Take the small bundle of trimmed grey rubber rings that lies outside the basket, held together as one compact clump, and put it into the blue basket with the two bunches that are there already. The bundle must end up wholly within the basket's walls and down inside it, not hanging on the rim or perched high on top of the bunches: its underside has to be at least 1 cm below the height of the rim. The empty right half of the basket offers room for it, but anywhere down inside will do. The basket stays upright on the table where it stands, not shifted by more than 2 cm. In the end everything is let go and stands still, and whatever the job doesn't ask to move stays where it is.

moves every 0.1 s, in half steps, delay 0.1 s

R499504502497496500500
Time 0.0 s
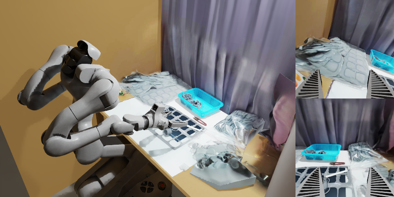C534 R545724527577534554559497419119e400687449 L465733630574541554567468433119e344684522

R498508503494490501500
R494512508490482503494
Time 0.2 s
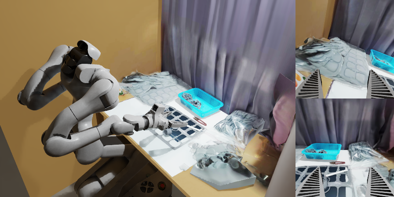C534 R545725527575535556561495421119e401688447 L465733630574541554567468433119e344684522

R491516513486474505494
R487522518481466506491
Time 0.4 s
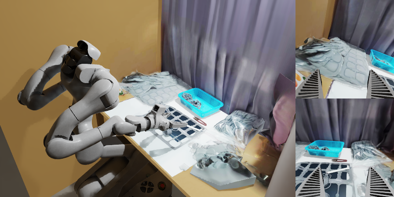C534 R543727527569540560568493427112e406692444 L465733630574541554567468433119e344684522

R486524519478462506495
R485524521478460506492
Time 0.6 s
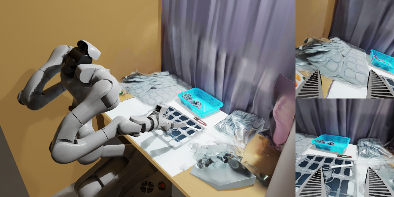C534 R542730529560547565577490437107e414697440 L465733630574541554567468433119e344684522

R486526522478458506494e635546432
R488528521476458505491e648530432
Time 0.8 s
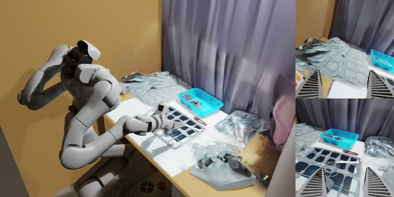C534 R540733531548553569585488449101e426702433 L465733630574541554567468433119e344684522

R487530518475458507494
R488528516475458507491
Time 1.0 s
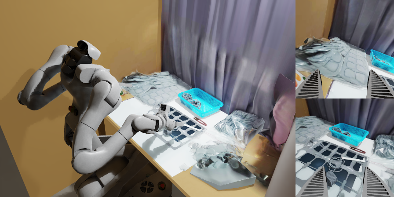C534 R537737532536560571592487464095e441704427 L465733630574541554567468433119e344684522

R492528514476458505495
R492528514476458505492
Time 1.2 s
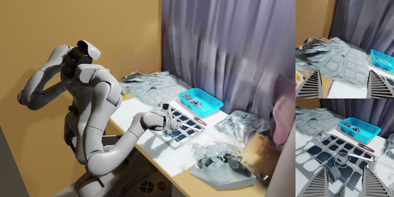C534 R535741534521569570598488482088e459702423 L465733630574541554567468433119e344684522

R493528513475458504494
R492530514475458504491
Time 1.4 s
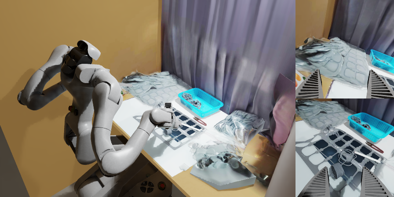C534 R534744535510575566599489498082e472699421 L465733630574541554567468433119e344684522

R491530513475458507495
R495526511478460506493
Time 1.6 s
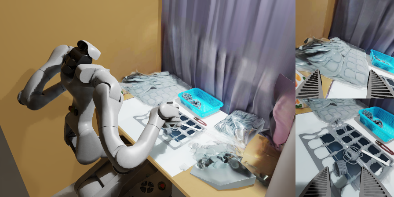C534 R532747536500579561599492509078e482695421 L465733630574541554567468433119e344684522

R500522510480464503495
R501516508484470501494
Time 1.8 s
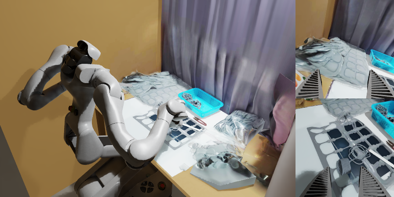C534 R531751537489584554597497524072e495689423 L465733630574541554567468433119e344684522

R504510508487476501500
R504506505490484500500
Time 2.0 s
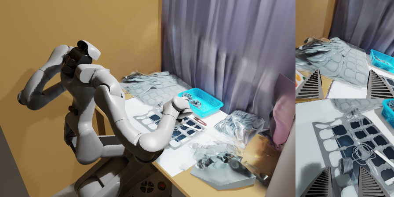C534 R530752537485585550595499531070e500686425 L465733630574541554567468433119e344684522

R509502504494488498500
R505500504498494499500
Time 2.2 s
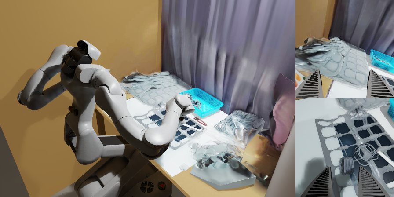C534 R531753537484587547594499534070e503683426 L465733630574541554567468433119e344684522

R503496502e504506505
hold
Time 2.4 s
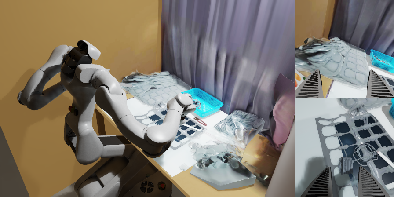C534 R531753538483587547594499535070e504683426 L465733630574541554567468433119e344684522

hold
hold
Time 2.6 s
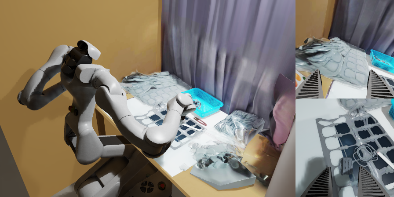C534 R531752538483586547594499535070e504683427 L465733630574541554567468433119e344684522

hold
R499510504
R500516510
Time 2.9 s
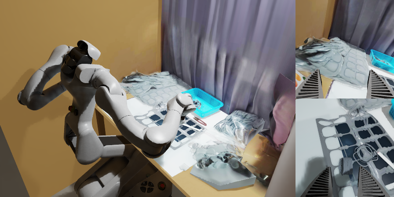C534 R530754538483587547594499535070e504683427 L465733630574541554567468433119e344684522

R504526518
R504534525500498500500
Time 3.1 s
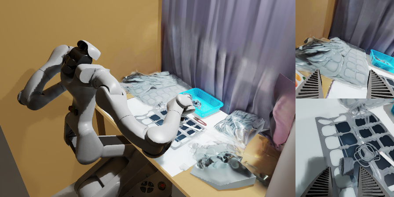C534 R530757539483587547594500535070e505684427 L465733630574541554567468433119e344684522

R505526524e505536524
R512512521e496544522
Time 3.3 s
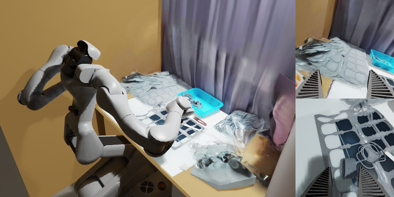C534 R530761541482587546593500536070e506687430 L465733630574541554567468433119e344684522

R500508520503502500460
R499506512502502501460
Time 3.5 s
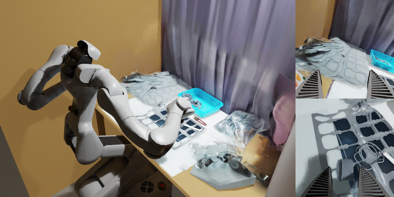C534 R530762542482587546593500536051e506689431 L465733630574541554567468433119e344684522

R504502505501500498475
R505500504
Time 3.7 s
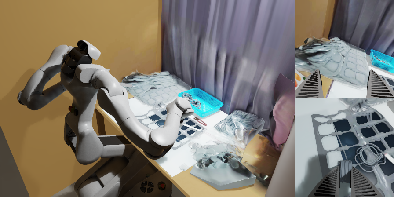C534 R530762543482587547593500536026e506689431 L465733630574541554567468433119e344684522

hold
hold
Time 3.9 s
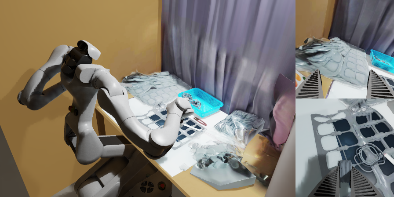C534 R530762543482587547593500536026e506689431 L465733630574541554567468433119e344684522

hold
hold
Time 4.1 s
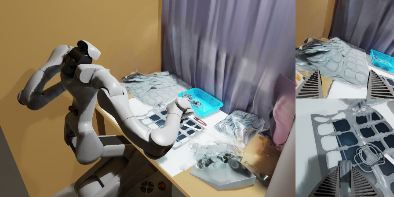C534 R530762543483587547593499536025e506689431 L465733630574541554567468433119e344684522

R502490501500500500495
R500482500500500500495
R505460504500500500490
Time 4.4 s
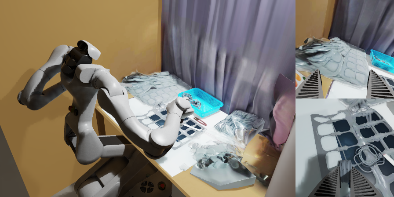C534 R530760543483587546593499536020e506689431 L465733630574541554567468433119e344684522

R509444509500500500490
R521438522500500500491e531494525
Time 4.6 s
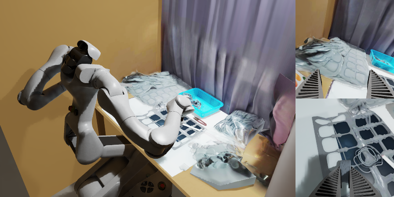C534 R530757543482587546593500536019e508688432 L465733630574541554567468433119e344684522

R528440530501502498495e540494534
R531452529502502497495
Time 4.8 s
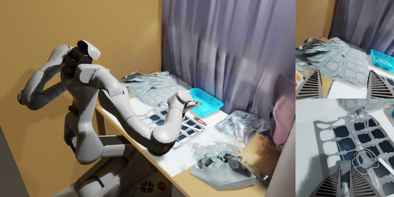C534 R533751546482587546593500536019e511687435 L465733630574541554567468433119e344684522

R522468521501500498495
R510484510502500501505
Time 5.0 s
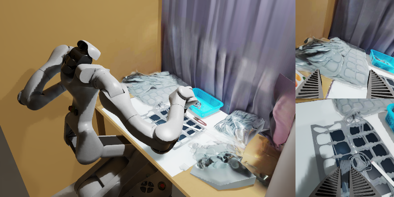C534 R534749548483587546593499536019e514687437 L465733630574541554567468433119e344684522

R506490505
R500496500
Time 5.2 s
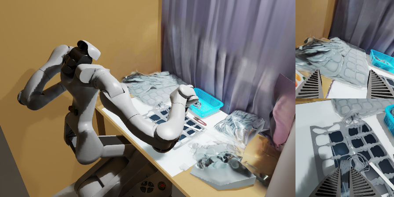C534 R536748548483587547593499536019e514687437 L465733630574541554567468433119e344684522

hold
hold
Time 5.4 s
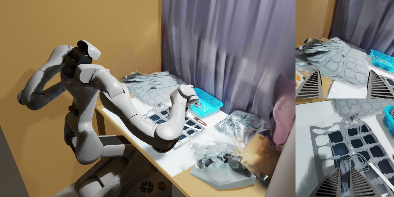C534 R535748548483587547593499536019e514687437 L465733630574541554567468433119e344684522

hold
hold
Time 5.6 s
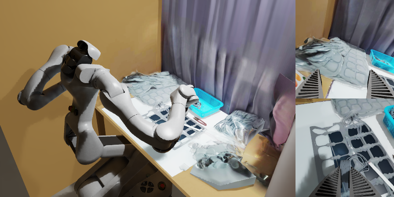C534 R535748548483587547593499536019e514687437 L465733630574541554567468433119e344684522

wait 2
R509498509500502500500
R518496516500504500500
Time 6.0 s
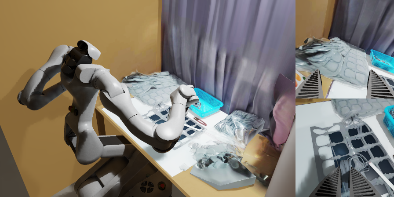C534 R535748549482586547594500535019e515687438 L465733630574541554567468433119e344684522

R538490533498510499500
R557486544500514497500
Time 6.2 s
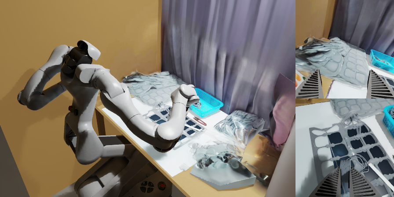C534 R538748552483587546595501532019e517688442 L465733630574541554567468433119e344684522

R582474567502518497500
R594474578502520497500
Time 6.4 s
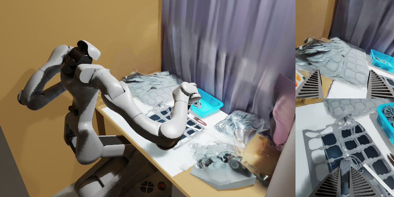C534 R544748556485587547596501527019e520690447 L465733630574541554567468433119e344684522

R605464591502524497500e555494594
R610462594502524497500e555484599
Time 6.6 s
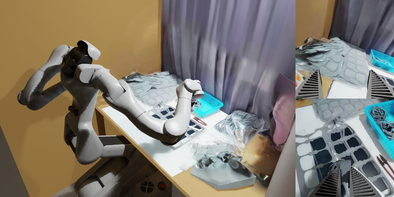C534 R555747565490587548598502518019e526690458 L465733630574541554567468433119e344684522

R616458596504526495500
R613460596504526495500
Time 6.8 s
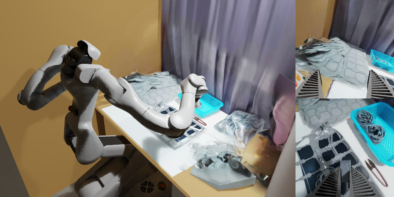C534 R564744572494587549599501511019e529689466 L465733630574541554567468433119e344684522

R604468595502524497500
R604468595502524497500
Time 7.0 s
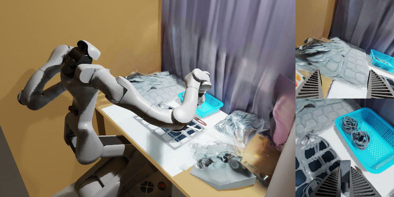C534 R577742583500587549600500500019e533687480 L465733630574541554567468433119e344684522

R604470595501524498500
R601474593501522498500
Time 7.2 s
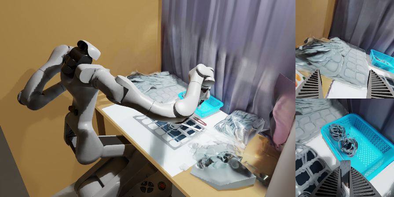C534 R587740591504587549600501491019e534684492 L465733630574541554567468433119e344684522

R591490586501516498500
R580508577501510498500
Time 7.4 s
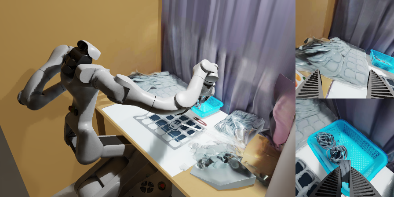C534 R596741598506587549599501486019e534680503 L465733630574541554567468433119e344684522

R562534562500506497500
R546552548
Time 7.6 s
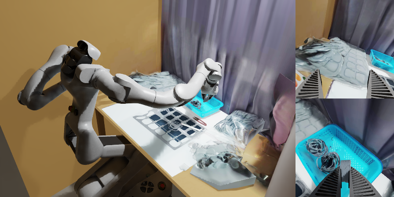C534 R601744603507587549599501484019e532677510 L465733630574541554567468433119e344684522

R528560530
R516554519
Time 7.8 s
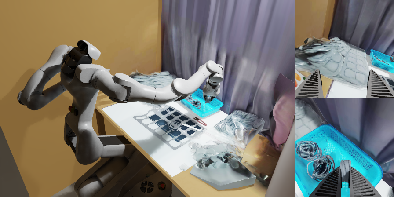C534 R603751606507587549599501484019e530676517 L465733630574541554567468433119e344684522

R510544510e483494534
R508536506
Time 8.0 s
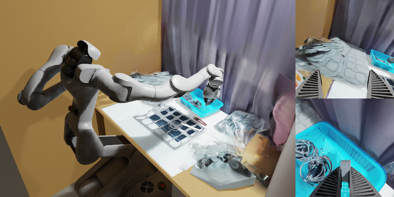C534 R604757607507587549599501484019e528674522 L465733630574541554567468433119e344684522

R511516505
R505510506e488494521
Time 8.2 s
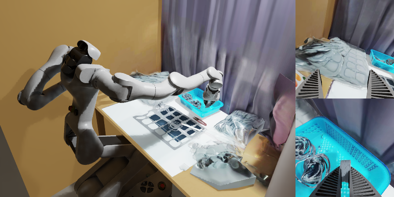C534 R604759607508587549599501484019e526673525 L465733630574541554567468433119e344684522

R506504502
R507498500
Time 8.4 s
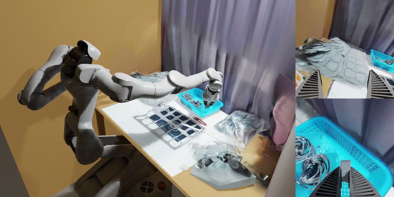C534 R604760607508587549599500484019e525673526 L465733630574541554567468433119e344684522

R506494502e502502497
R506494502e503506492
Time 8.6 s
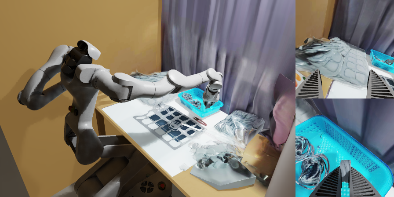C534 R604760608508587549599500484019e525672527 L465733630574541554567468433119e344684522

R508494499
R512490497
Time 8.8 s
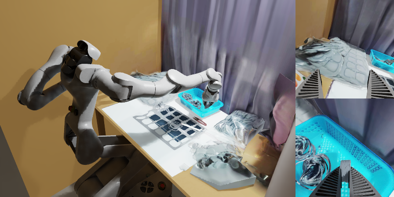C534 R604760608508587549599500484019e525672526 L465733630574541554567468433119e344684522

R506496499
hold
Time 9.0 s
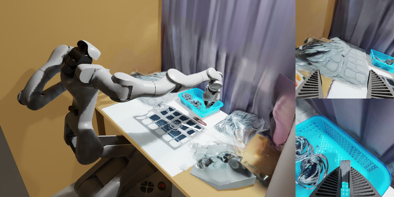C534 R605759607509587549599499484019e525672527 L465733630574541554567468433119e344684522

Re501508496
Re501508496
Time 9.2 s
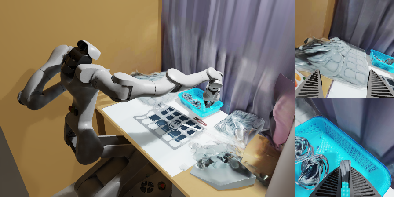C534 R605759607508587549599499484019e525672527 L465733630574541554567468433119e344684522

Re501508496
Re501508496
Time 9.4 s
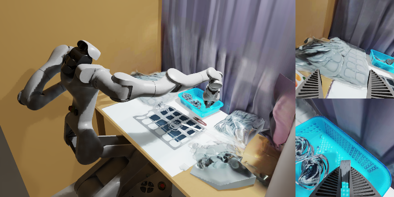C534 R605759607509587549599499484019e525672527 L465733630574541554567468433119e344684522

R500500500500500500539
R500500500500500500539
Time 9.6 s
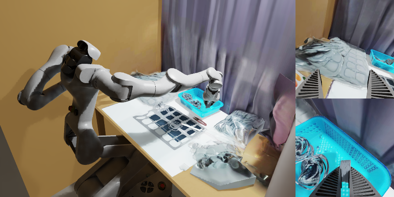C534 R605759607509587549599499484032e525672527 L465733630574541554567468433119e344684522

R500492500500500500525
R500484500500500500505
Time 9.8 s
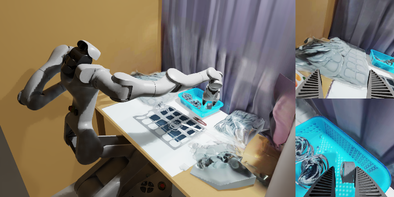C534 R605759607509587549599499484055e525671527 L465733630574541554567468433119e344684522

R498464499
R497448498
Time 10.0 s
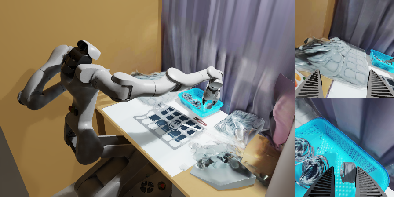C534 R605756608508587549599500484056e526671525 L465733630574541554567468433119e344684522

R493430490501502498506e551518409
R484426474500502500506e547512411
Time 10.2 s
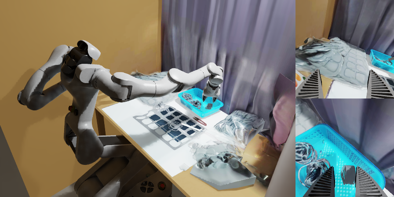C534 R604748609509586550599499485057e530671519 L465733630574541554567468433119e344684522

R480438463499502502515
R479448470499502502513
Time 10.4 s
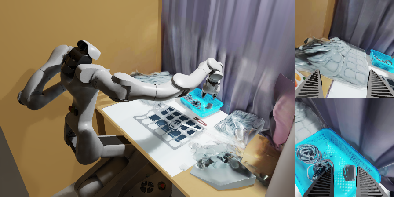C534 R601740606509587549599499485068e534672511 L465733630574541554567468433119e344684522

R483468476499502502512
R488480482500502500507
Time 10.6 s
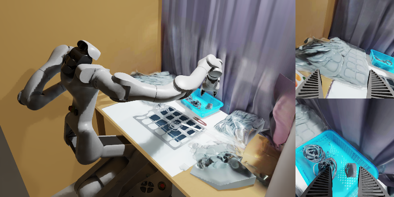C534 R600737604509587549599499484074e536672507 L465733630574541554567468433119e344684522

R494494488
R496502492
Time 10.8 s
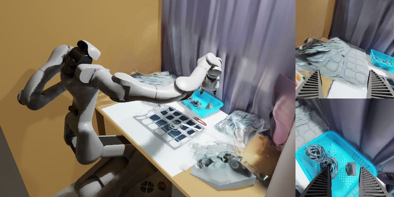C534 R600736603509587549599498484076e536672506 L465733630574541554567468433119e344684522

R498504496
hold
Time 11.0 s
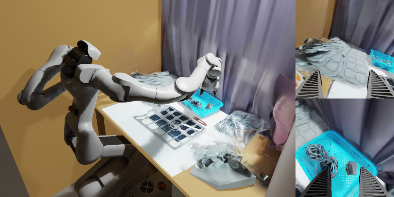C534 R599736603509587549599498484076e536672506 L465733630574541554567468433119e344684522

hold
hold
hold
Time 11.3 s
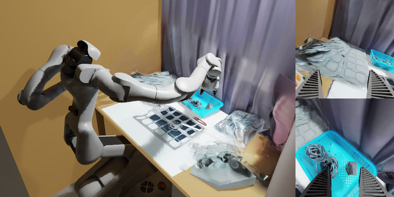C534 R599736603509587549599499484076e536672506 L465733630574541554567468433119e344684522

hold
hold
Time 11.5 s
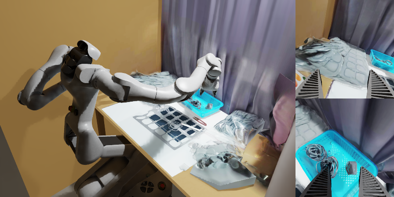C534 R599736603509587549599499484076e536672506 L465733630574541554567468433119e344684522

hold
hold
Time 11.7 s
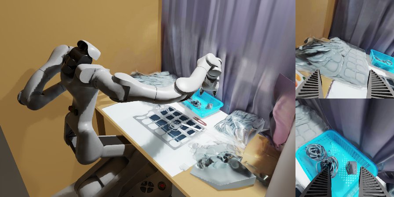C534 R599736603509587549599499484076e536672506 L465733630574541554567468433119e344684522

hold
hold
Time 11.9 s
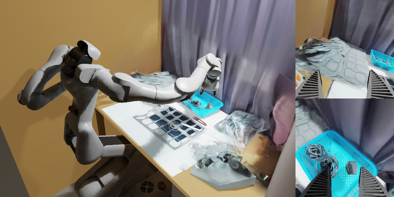C534 R599736603509587549599499484076e536672506 L465733630574541554567468433119e344684522

hold
hold
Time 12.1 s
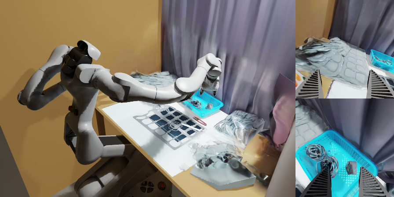C534 R599736603509587549599499484076e536672506 L465733630574541554567468433119e344684522

hold
hold
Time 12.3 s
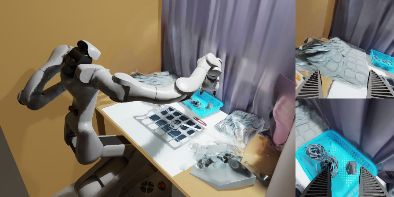C534 R599736603509587549599499484076e536672506 L465733630574541554567468433119e344684522

hold
hold
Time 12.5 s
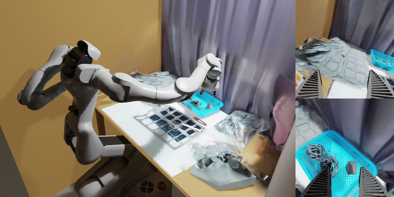C534 R599736603509587549599499484076e536672506 L465733630574541554567468433119e344684522

done
